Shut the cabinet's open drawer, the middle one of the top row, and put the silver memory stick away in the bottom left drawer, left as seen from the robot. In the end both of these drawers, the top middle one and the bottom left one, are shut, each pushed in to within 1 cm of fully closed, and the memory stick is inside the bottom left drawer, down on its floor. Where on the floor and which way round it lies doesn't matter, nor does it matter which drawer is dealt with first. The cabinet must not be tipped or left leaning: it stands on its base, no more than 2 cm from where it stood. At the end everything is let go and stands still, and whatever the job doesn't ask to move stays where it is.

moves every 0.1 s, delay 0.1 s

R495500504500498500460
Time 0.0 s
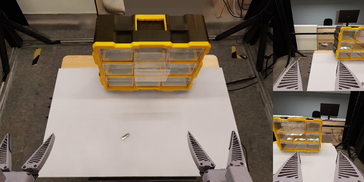C561 R551653294501534594600496501119e532607132 L418654292497535594600501503119e420602128

R490500507500497500460
R478498516500493501460
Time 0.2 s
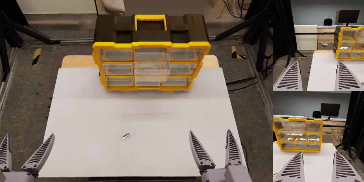C561 R550654295499534594600496502088e532608132 L418654292497535594600501503119e420602128

R467497524500489501460
R456495533500486501460
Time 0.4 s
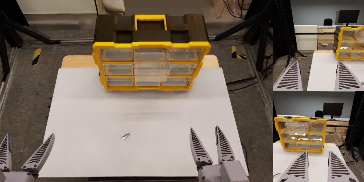C561 R545654298494535593600496508056e535613135 L418654292497535594600501503119e420602128

R449494538501484501460
R444492541501482502473
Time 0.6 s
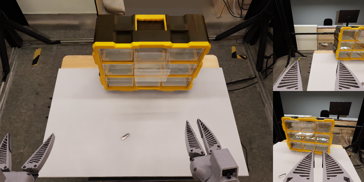C561 R536654304485536592598497518019e539623141 L418654292497535594600501503119e420602128

R445493542501482502491
R449493543501484501500
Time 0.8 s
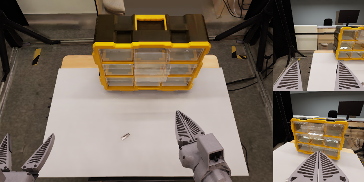C561 R525653312473535589595499530000e544634152 L418654292497535594600501503119e420602128

R454493543501485501500
R468494543501489500500
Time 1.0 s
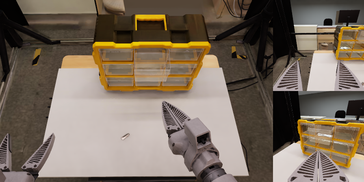C561 R515653319463535586592500540000e548643166 L418654292497535594600501503119e420602128

R481494544501494500500
R491495544
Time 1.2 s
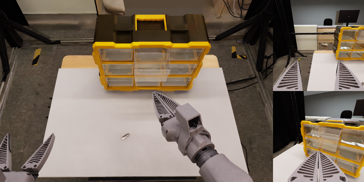C561 R510653328457535583589500546000e551649179 L418654292497535594600501503119e420602128

R496496544
R497497544
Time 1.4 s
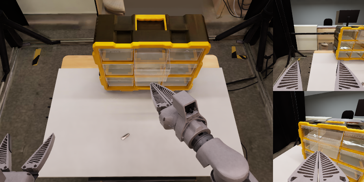C561 R508652336456535583588500547000e551652189 L418654292497535594600501503119e420602128

R497497544
R498497543
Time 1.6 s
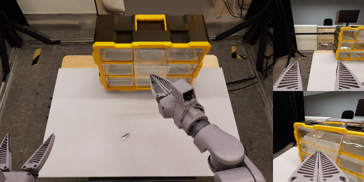C561 R508652345456535583588500547000e550653199 L418654292497535594600501503119e420602128

R498496542
R498496532
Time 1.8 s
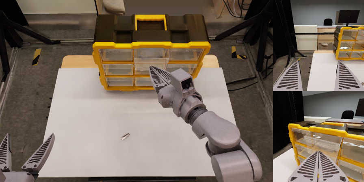C561 R508652353456535583588500547000e550653207 L418654292497535594600501503119e420602128

R499496522
R498498514
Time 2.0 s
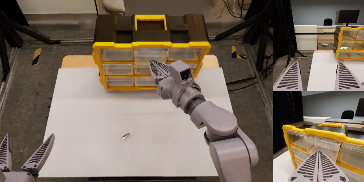C561 R508652359456535583588500547000e550653213 L418654292497535594600501503119e420602128

R498498510
R498498505
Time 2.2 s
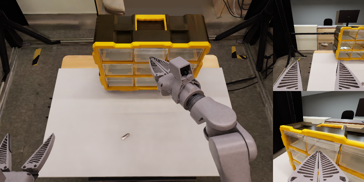C561 R508652361456535583588500547000e549653215 L418654292497535594600501503119e420602128

R498498502
R498499501
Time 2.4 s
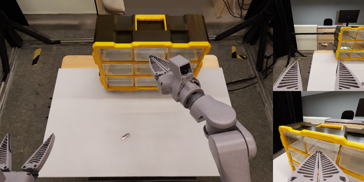C561 R508652362456535583588500547000e549653216 L418654292497535594600501503119e420602128

R498500500
hold
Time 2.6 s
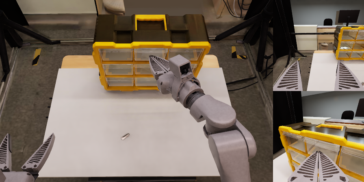C561 R508651362456534583588500547000e550653216 L418654292497535594600501503119e420602128

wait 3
R499500495500497500500
R499500491500495500500
R503501482500490499500
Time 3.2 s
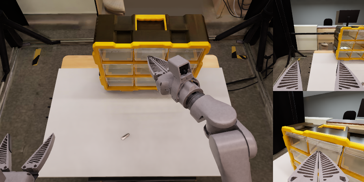C561 R506651361453534582587500550000e551652216 L418654292497535594600501503119e420602128

R502502472500485499500
R501511468498481493525
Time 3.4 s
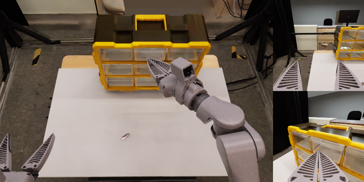C561 R506651356446534577582500557000e556652215 L418654292497535594600501503119e420602128

R497519467496478488525
R495522471496476484519
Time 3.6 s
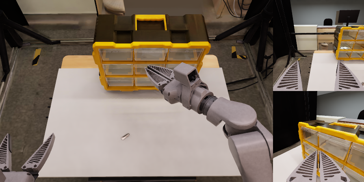C561 R505654349437538568572498569014e565649215 L418654292497535594600501503119e420602128

R492523475496476481500
R494522478496476480500
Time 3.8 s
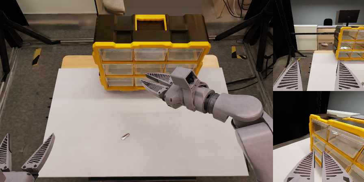C561 R501659342430548554558493581024e574645220 L418654292497535594600501503119e420602128

R498520482497477480500
R499519484498477480500
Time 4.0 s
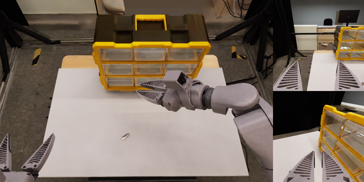C561 R498665335429559538541491591024e581639227 L418654292497535594600501503119e420602128

R497517484498477480500
R496515485499477481500
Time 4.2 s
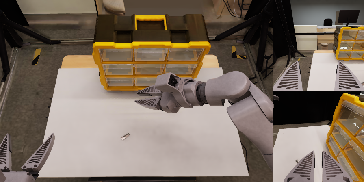C561 R497671329432570523523490597024e584633235 L418654292497535594600501503119e420602128

R495512487499477481500e502466548
R493513487499476481500e494466550
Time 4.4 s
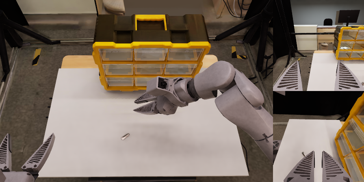C561 R495677323439579509504491600024e585628244 L418654292497535594600501503119e420602128

R495509492500476482500
R490512493502476482500
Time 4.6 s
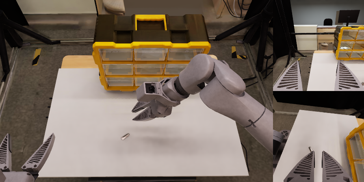C561 R494682317450587497485495599024e583622252 L418654292497535594600501503119e420602128

R486517491503476481500
R489517497509477480500e476464542
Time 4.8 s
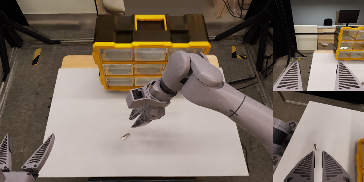C561 R492688312463592488468500595024e579617261 L418654292497535594600501503119e420602128

R489516503513478481500
R488517503511482485500
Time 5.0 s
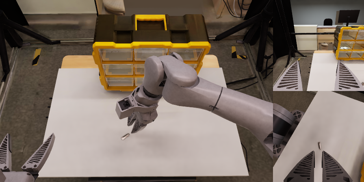C561 R491694310479597488453501588024e574611268 L418654292497535594600501503119e420602128

R488521499508486489500e474488519
R493519502505493494500e485489512
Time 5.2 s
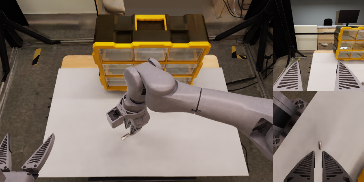C561 R489699309491599492442501582024e569609272 L418654292497535594600501503119e420602128

R494512507503498498500
R497505506
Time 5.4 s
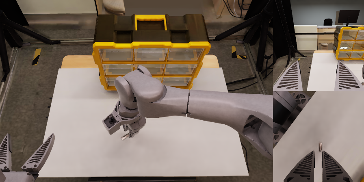C561 R488702309494600495439501579024e566607274 L418654292497535594600501503119e420602128

R498502502
hold
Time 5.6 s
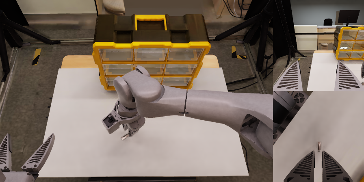C561 R488703310495600495439500580024e566607274 L418654292497535594600501503119e420602128

hold
R496507499
R493514497501500500500
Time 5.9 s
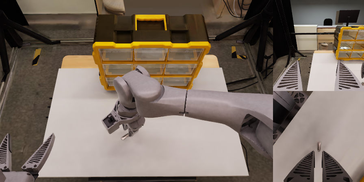C561 R488704310494600495439500579024e565608274 L418654292497535594600501503119e420602128

R491517496
R491517497502501500500e493495505
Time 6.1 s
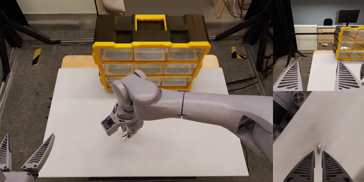C561 R486707309494600496439500579024e564609274 L418654292497535594600501503119e420602128

R494513499e496490507
R497504506
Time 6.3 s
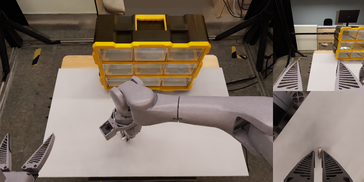C561 R485711307495600496440500580024e563609274 L418654292497535594600501503119e420602128

R498502505
R499503501
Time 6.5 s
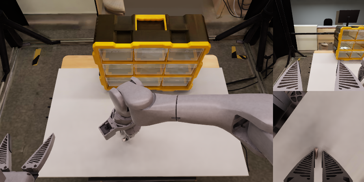C561 R485711308495600497440499580024e562607275 L418654292497535594600501503119e420602128

R499502500e499490505
R500502500e499487506
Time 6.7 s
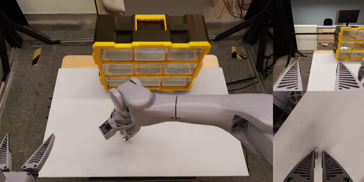C561 R485712308495600497440499580024e562607275 L418654292497535594600501503119e420602128

R500500500
R500500500
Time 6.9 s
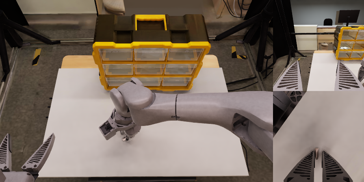C561 R485712308494600497440499580024e562606276 L418654292497535594600501503119e420602128

R500500496
R500497500
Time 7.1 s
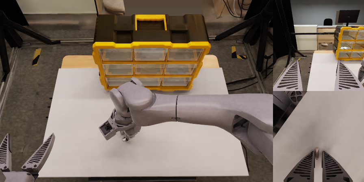C561 R485712307494600497440499580024e563607275 L418654292497535594600501503119e420602128

R500497502
R500497503e499492504
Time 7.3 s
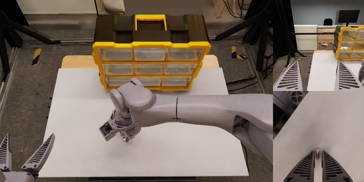C561 R485712307494600497440499580024e563607275 L418654292497535594600501503119e420602128

R500497503e499492504
R499498502
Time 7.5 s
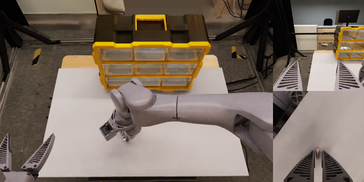C561 R485711307495600497440499580024e563606275 L418654292497535594600501503119e420602128

hold
hold
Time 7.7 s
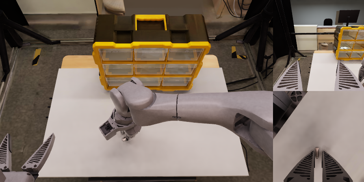C561 R485711308495600497440499580024e563606276 L418654292497535594600501503119e420602128

hold
hold
hold
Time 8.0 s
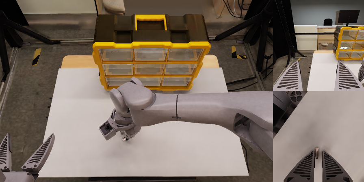C561 R485711308494600498440499580024e563606276 L418654292497535594600501503119e420602128

hold
hold
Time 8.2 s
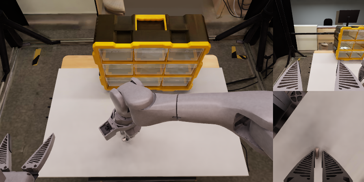C561 R485711308494600497440499580024e563606276 L418654292497535594600501503119e420602128

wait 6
R500501500
R500502500
R500502500
R500503500e498492504
R500502500e498492504
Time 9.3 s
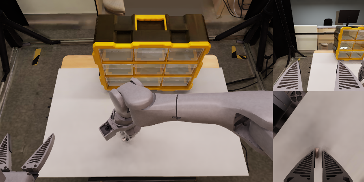C561 R485712307494600497440499580024e563605276 L418654292497535594600501503119e420602128

R500500500
R500500500
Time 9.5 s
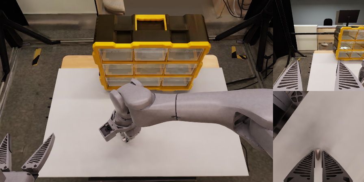C561 R485712307494600497440499580024e563604277 L418654292497535594600501503119e420602128

hold
hold
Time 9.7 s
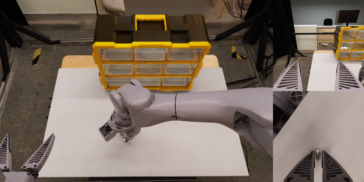C561 R484712307494600497440499580024e563604277 L418654292497535594600501503119e420602128

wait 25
R500501500
hold
hold
hold
hold
hold
hold
R500500500
hold
hold
R500500500499500500483
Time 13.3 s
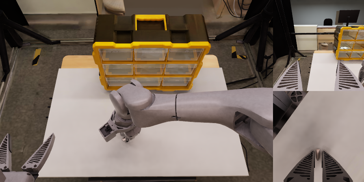C561 R485712307494600497440499580024e563604277 L418654292497535594600501503119e420602128

R500500500499500500483
R500500500499500500493e499493503
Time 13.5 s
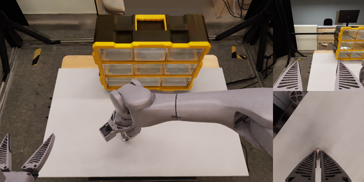C561 R485712307494600497440499580012e563603277 L418654292497535594600501503119e420602128

Re499493503
hold
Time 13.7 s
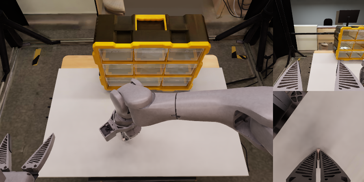C561 R485712307494600497440499580009e563603277 L418654292497535594600501503119e420602128

hold
hold
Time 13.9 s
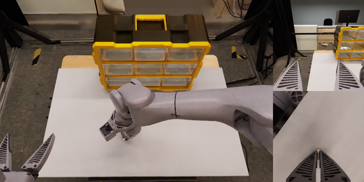C561 R485712307495600497440499580009e562602277 L418654292497535594600501503119e420602128

R500493499500500500491 L504502503500501502460
R500486499500500500491 L508504507501502505460
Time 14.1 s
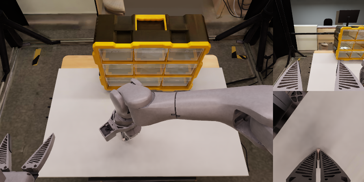C561 R485712307494600497440499580009e563602278 L418654292497535594600501503109e419602128

R506474505501496500491 L518511515502504511460
R511465511502492499491 L526514522504506516460
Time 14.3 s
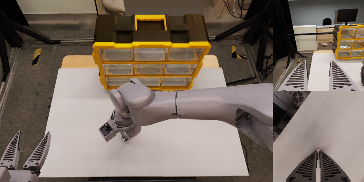C561 R485709306495600496439500579009e563600278 L420656293497534594600507501071e418605130

R523465521505483498491 L537516531505508521460
R534469529507475497491e523457502 L544519537506510524483
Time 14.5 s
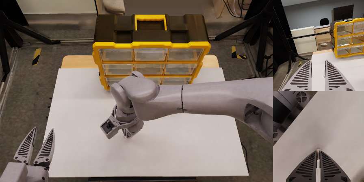C561 R488703308496600498433499574009e566595279 L427659298497532595598519497035e414612135

R542468534507469497491e527453498 L546521541506510526500
R542463541508467497491 L545522542507510527500
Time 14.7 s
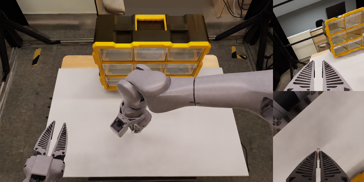C561 R496698313499600501420498560009e571587279 L436664305499528596593536491025e411623143

R544463540508468497491 L544521542507510527500
R545466536508468497491 L544522542506510528500
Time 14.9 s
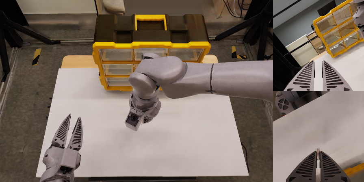C561 R504691320500600506408498539009e576580277 L446669313501524597583554486025e409633154

R538472530506473498491 L543521542507510527500
R532476525505478498491e512478492 L543520543507510527500
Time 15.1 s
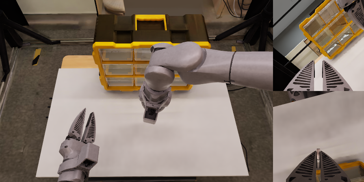C561 R512686327500599511402498518009e580575275 L455674320504521598570569482025e408641165

R521483517504486498491e507483495 L542520544507510528500
R513486513503491499491 L542521545506509528500
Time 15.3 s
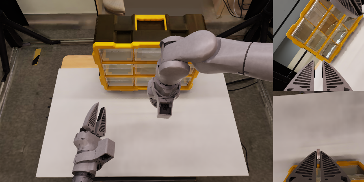C561 R518682331500599513400499504009e583572274 L464678328507518598554582481025e409646177

R506493507501496500491 L532520547506507527500
R504497503 L523517550506505525500
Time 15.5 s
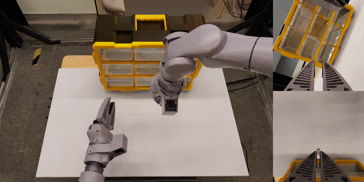C561 R519680332499599515400499499009e583570273 L472683336510516598535592482025e411650189

L513513548506502523500
L508510545506501521500
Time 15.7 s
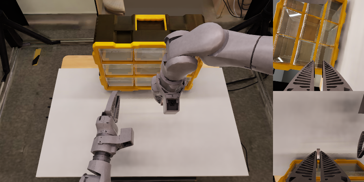C561 R520680333499599515400499499009e583570273 L476686345511513599518597485025e414652200

L503506533504500514500
L501502522503500509500
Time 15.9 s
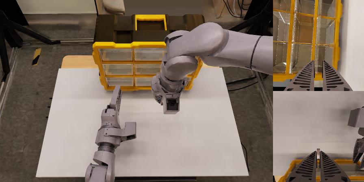C561 R520680333499599515400499499009e583570273 L477689353510512599505599488025e417653209

L501499510502500504500
L500498504
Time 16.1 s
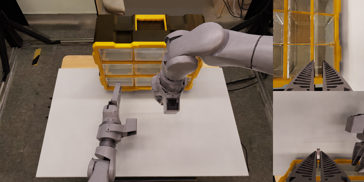C561 R520680333499599515400499499009e583570273 L478689356509511599500599489025e418652213

L500497501
hold
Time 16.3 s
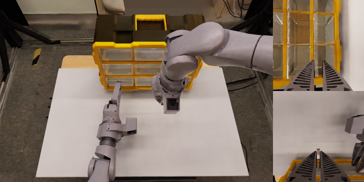C561 R520679333499599515400499499009e583570273 L478689357509510599499599490025e418652213

hold
hold
hold
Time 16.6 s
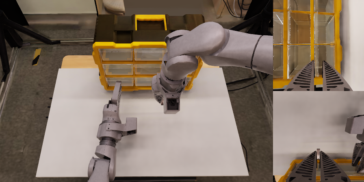C561 R520679333499599515400499499009e583570273 L478689357509510599499599490025e418652214

hold
L502499505
L503498510
L502498511
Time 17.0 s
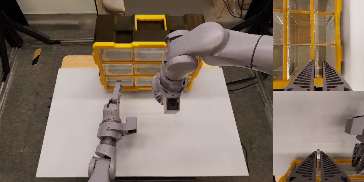C561 R520679333499599515400499499009e583570273 L478689358509510599499600490025e419652214

L502500509
L501501506
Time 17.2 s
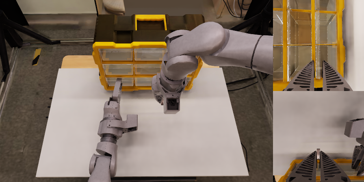C561 R520679333499599515400499499009e583570273 L478688360509509599499600491025e419652216

L501501505
L500502503499499499475
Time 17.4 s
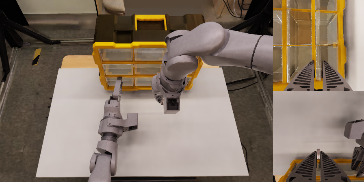C561 R520679333499599515400499499009e583570273 L478688361509509599499600491025e420652217

L500502502499499499475
L498502501499500500490
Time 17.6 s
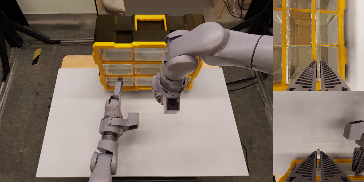C561 R520679333499599515400499499009e583570273 L479688361509509599499600491011e420652217

L498502501500500500490
L498502500500500500490
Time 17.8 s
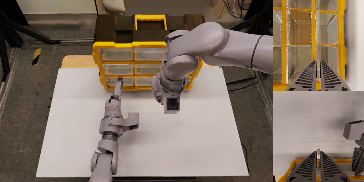C561 R520679333499599515400499499009e583570273 L479688362509509599499600491011e420652217

L498502500
L498502496
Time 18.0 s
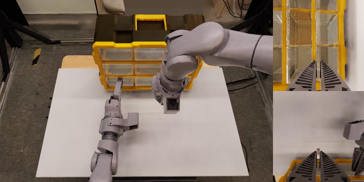C561 R520679333499599515400499499009e583570273 L479688362509509599499600491011e420652217

L498502491
L499502480
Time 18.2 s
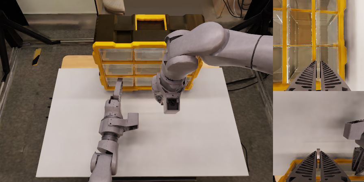C561 R520679333499599515400499499009e583570273 L479688361509509599499600491011e420652217

L499502471
L499502463
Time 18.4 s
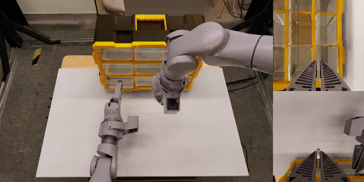C561 R520679333499599515400499499009e583570273 L479688357509509599500600491011e419653213

L499502459
L499502458
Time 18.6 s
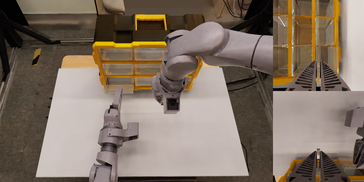C561 R520679333499599515400499499009e583570273 L479688350509509599500600491011e418653208

L499502458
L499502468
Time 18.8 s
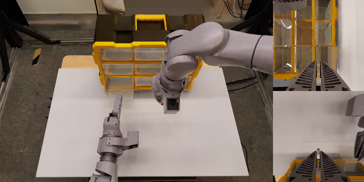C561 R520679333499599515400499499009e583570273 L479688342509509599500600491011e417653202

L499502478
L499502489
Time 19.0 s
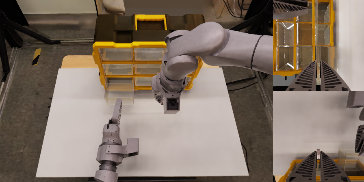C561 R520679333499599515400499499009e583570273 L479688337509509599500600491011e416652198

L499502495
L499502497499500500519
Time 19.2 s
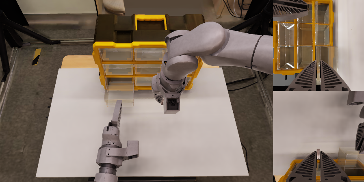C561 R520679333499599515400499499009e583570273 L479688335509509599500600491011e416652197

L499502497499500500519
L500501498500500500518
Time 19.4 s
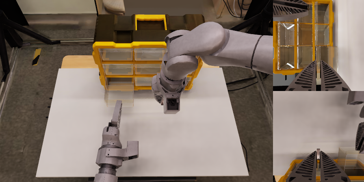C561 R520679333499599515400499499009e583570273 L479688335509509599499600491019e416652196

hold
hold
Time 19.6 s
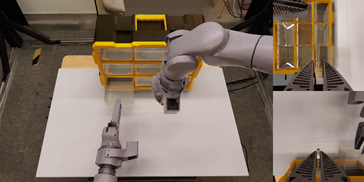C561 R520679333499599515400499499009e583570273 L478688335509510599499600490029e416652196

hold
hold
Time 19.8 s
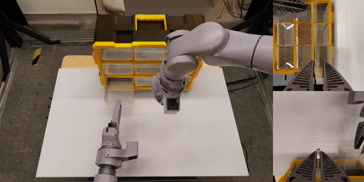C561 R520679333499599515400499499009e583570273 L479688335509510599499600490029e416652196

R493500502 L500498494
R486500504 L499498488
R469500509 L488495481499501499540
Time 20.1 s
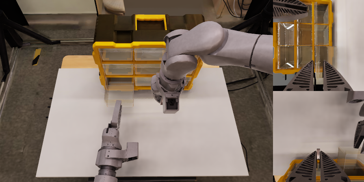C561 R519679333499599515400499499009e582570274 L479688333509510599500600490029e415652195

R457500513 L478491477499502498540
R445500516 L461491481497503497540
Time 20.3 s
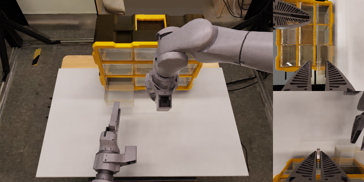C561 R512679336499599515400499499009e577570277 L476686330510509599501600491055e411651191

R439501517 L451490485495505495540
R437501516501499499491 L446486487495507495540
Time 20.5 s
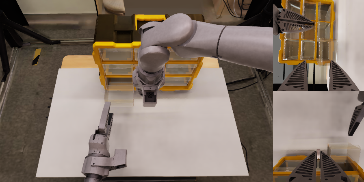C561 R502678339499599515400499499009e568571281 L467684327511511599505599489083e402647187

R438502514 L448486485495508495528
R450508510 L455488485496507496514
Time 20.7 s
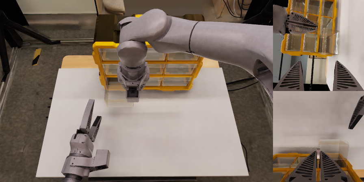C561 R490678343500599516400500499009e557574285 L455681325515514598509598485110e390639183

R462515506 L463488486497507496506
R479530501 L476493489497505497500
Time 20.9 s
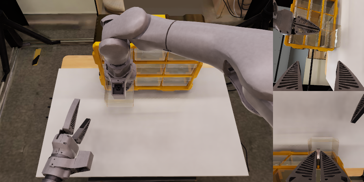C561 R481680346500599516400500499009e548577286 L445678323520515597512598482118e380630180

R489541498 L487495492498504499500
R499546497 L496498495
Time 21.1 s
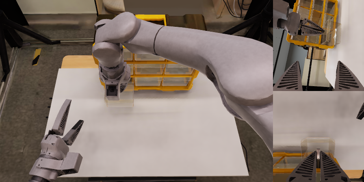C561 R477685346499599516400499499009e543581286 L440677321522517596513597480119e375624178

R500543498 L500498498
R500532499 L501498500
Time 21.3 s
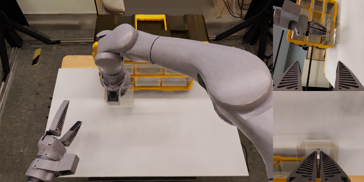C561 R477694346499599516400499499009e541586285 L439677320523517596513597479119e373622178

R499522498 L501498500
R499514498 L501498501
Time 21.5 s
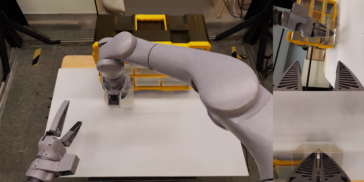C561 R477699346499599516400499499009e539589284 L439677320524517596513597479119e373622178

R500511498 L501497501
R501507499500499499514 L500498501
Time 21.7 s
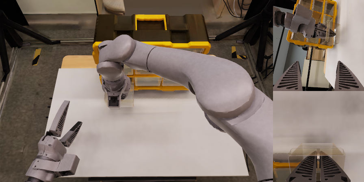C561 R477702346499599516400499499009e539591284 L439677320524517596513597479119e373622178

R501504500500499499511 L500498501
R500502500501500500510
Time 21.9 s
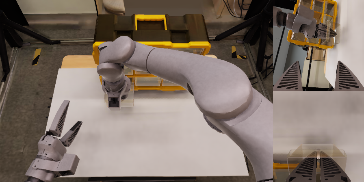C561 R477702346500599515400500499014e538591284 L439676320524517596513597479119e373622178

hold
hold
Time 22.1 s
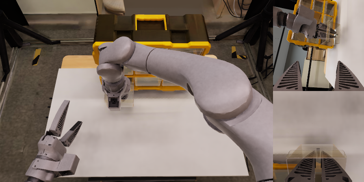C561 R477703345499599516400499499018e539591284 L439676320524517596513597479119e373622178

R501500502
hold
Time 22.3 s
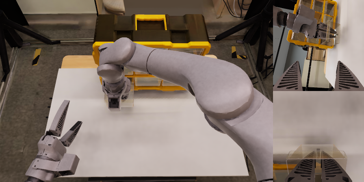C561 R477703345499599516400499499018e539591284 L439676320524517596513597479119e373622178

hold
hold
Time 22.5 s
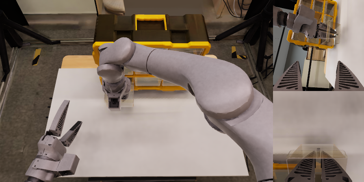C561 R477703345499599516400500499018e539591284 L439676320524517596513597479119e373622178

hold
hold
hold
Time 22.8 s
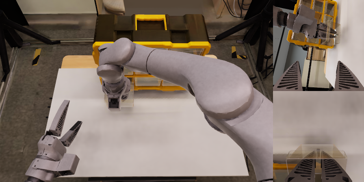C561 R477703345499599516400500499018e539591284 L439676320524517596513597479119e373622178

R501492500
R500484500
R499465500
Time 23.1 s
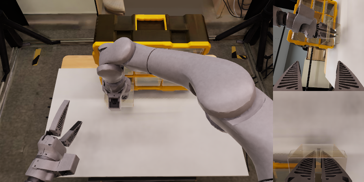C561 R478701345500599516400500498018e540590284 L439676320524517596513597479119e373622178

R497450500
R498451498501500500500
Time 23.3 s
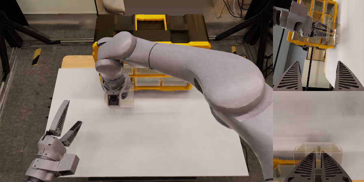C561 R477694345500599516400500499018e541586285 L439676320524517596513597479119e373622178

R499460495503500500500
R498476481508500501500
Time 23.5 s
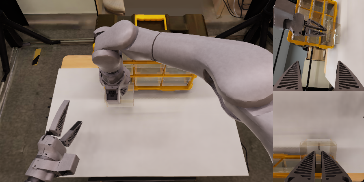C561 R477686344501598517400501498018e544580286 L439676320524517596513597479119e373622178

R499489470513500501500
R502497463516500501500
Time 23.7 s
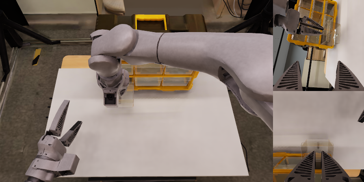C561 R477682340500597524400500498018e550576286 L439676320524517596513597479119e373622178

R501498462516501501500
R500513474510501501500e501495500
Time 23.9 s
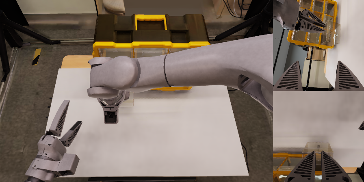C561 R477682333500593536400500498018e556573285 L439676320524517596513597479119e373622178

R499528486505500500500e491504502
R497530501
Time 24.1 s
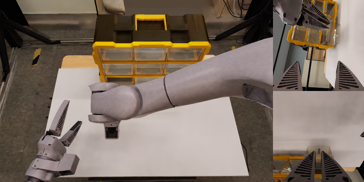C561 R478685329500591541400500499018e556573285 L439676320524517596513597479119e373622178

R496532505
R499520521
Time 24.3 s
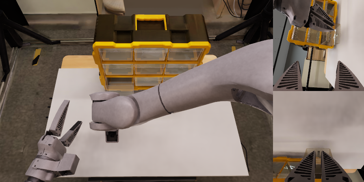C561 R478691330499590543400500498019e554575285 L439676320524517596513597479119e373622178

R499509532
R500502539
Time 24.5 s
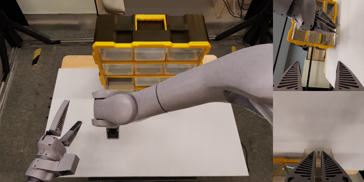C561 R477694335500590543400500498019e553578285 L439676320524517596513597479119e373622178

R499501539
R498501539
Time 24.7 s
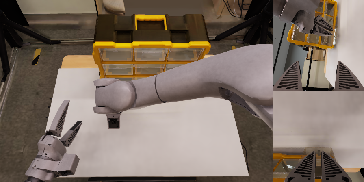C561 R478695343500590543400501498019e551578285 L439676320524517596513597479119e373622178

R498500538
R498501529
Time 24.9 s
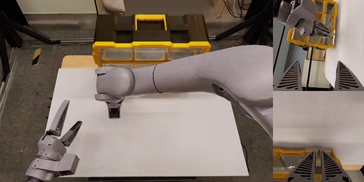C561 R478694352500590543400501498019e549580286 L439676320524517596513597479119e373622178

R498501520
R497501511
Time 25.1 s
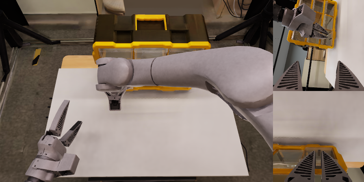C561 R478694358500590543400501498019e547581286 L439676320524517596513597479119e373622178

R497501508
R497501503
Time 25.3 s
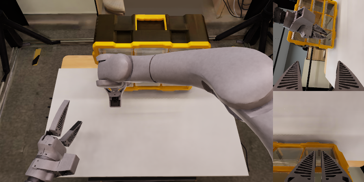C561 R478694360500590543400501498019e545582286 L439676320524517596513597479119e373622178

R497501499
R497501498
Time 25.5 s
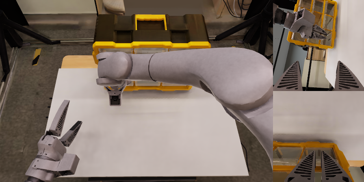C561 R478694361500590543400501498019e545582286 L439676320524517596513597479119e373622178

R497501498
R497501498
R498501498
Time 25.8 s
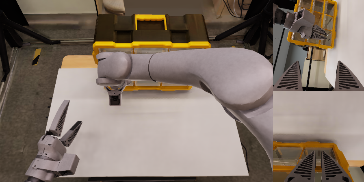C561 R477695361500590543400501498019e545582286 L439676320524517596513597479119e373622178

hold
hold
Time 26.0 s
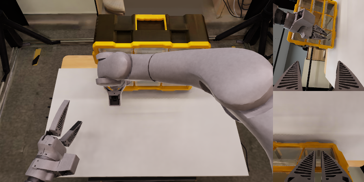C561 R477695361500591543400501498019e545582286 L439676320524517596513597479119e373622178

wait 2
R500500493
R500499487
R509494474499501500540
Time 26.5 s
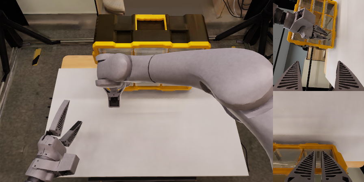C561 R477695358499591542400500498019e545582286 L439676320524517596513597479119e373622178

R518490466498502500540
R535483464496503500540
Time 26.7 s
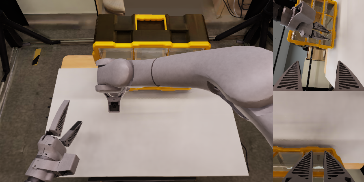C561 R478694352499591541400500498045e549579285 L439676320524517596513597479119e373622178

R547477467494504500540
R553473470494504500540
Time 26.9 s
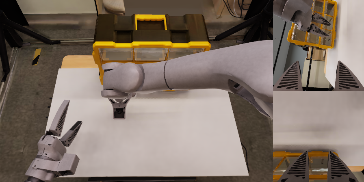C561 R485691344500593537400500500073e557575285 L439676320524517596513597479119e373622178

R552472469494504500539e552480481
R547475471494504500524e546484480
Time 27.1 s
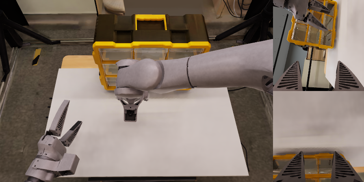C561 R495686338501594533400500503103e566570282 L439676320524517596513597479119e373622178

R541478474495504500511
R530484483497502500500
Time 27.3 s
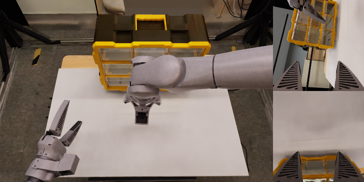C561 R503682332501596529400500505118e575567278 L439676320524517596513597479119e373622178

R520489490498501500500
R510495495
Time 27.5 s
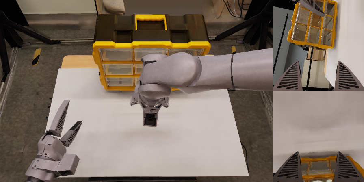C561 R508679329501596527400499507119e580565275 L439676320524517596513597479119e373622178

R505499498
R503500498
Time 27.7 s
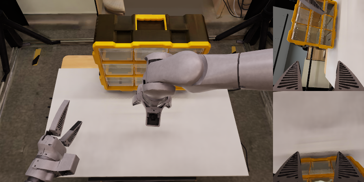C561 R509678328501596527400499507119e581565275 L439676320524517596513597479119e373622178

R503500499
R503500499
R503500499
R502500499
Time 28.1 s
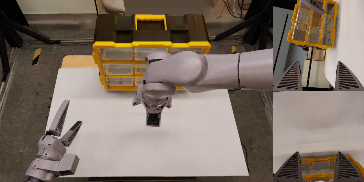C561 R509678328501596526400500507119e581564274 L439676320524517596513597479119e373622178

hold
hold
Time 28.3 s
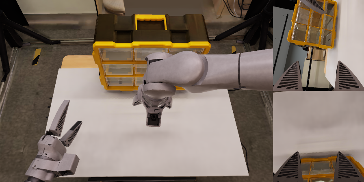C561 R510678328502596526400500507119e581564274 L439676320524517596513597479119e373622178

hold
hold
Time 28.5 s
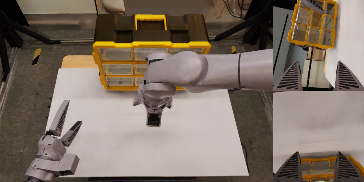C561 R510678328502596526400500507119e581564274 L439676320524517596513597479119e373622178

hold
hold
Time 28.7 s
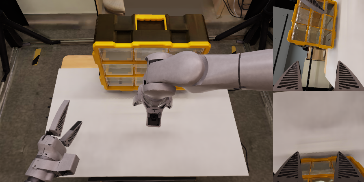C561 R510678328502596526400500507119e581564274 L439676320524517596513597479119e373622178

hold
hold
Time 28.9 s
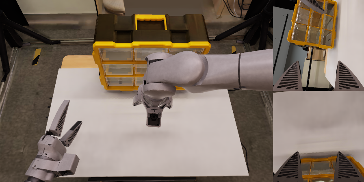C561 R510678328502596526400500507119e581564274 L439676320524517596513597479119e373622178

hold
hold
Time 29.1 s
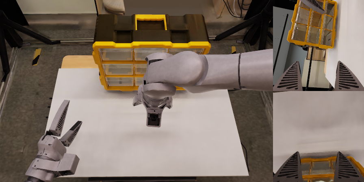C561 R510678328502596526400500507119e581564274 L439676320524517596513597479119e373622178

hold
hold
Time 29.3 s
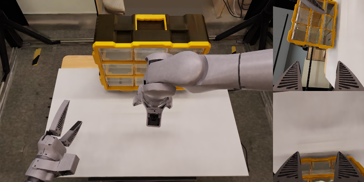C561 R510678328502596526400500507119e581564274 L439676320524517596513597479119e373622178

done
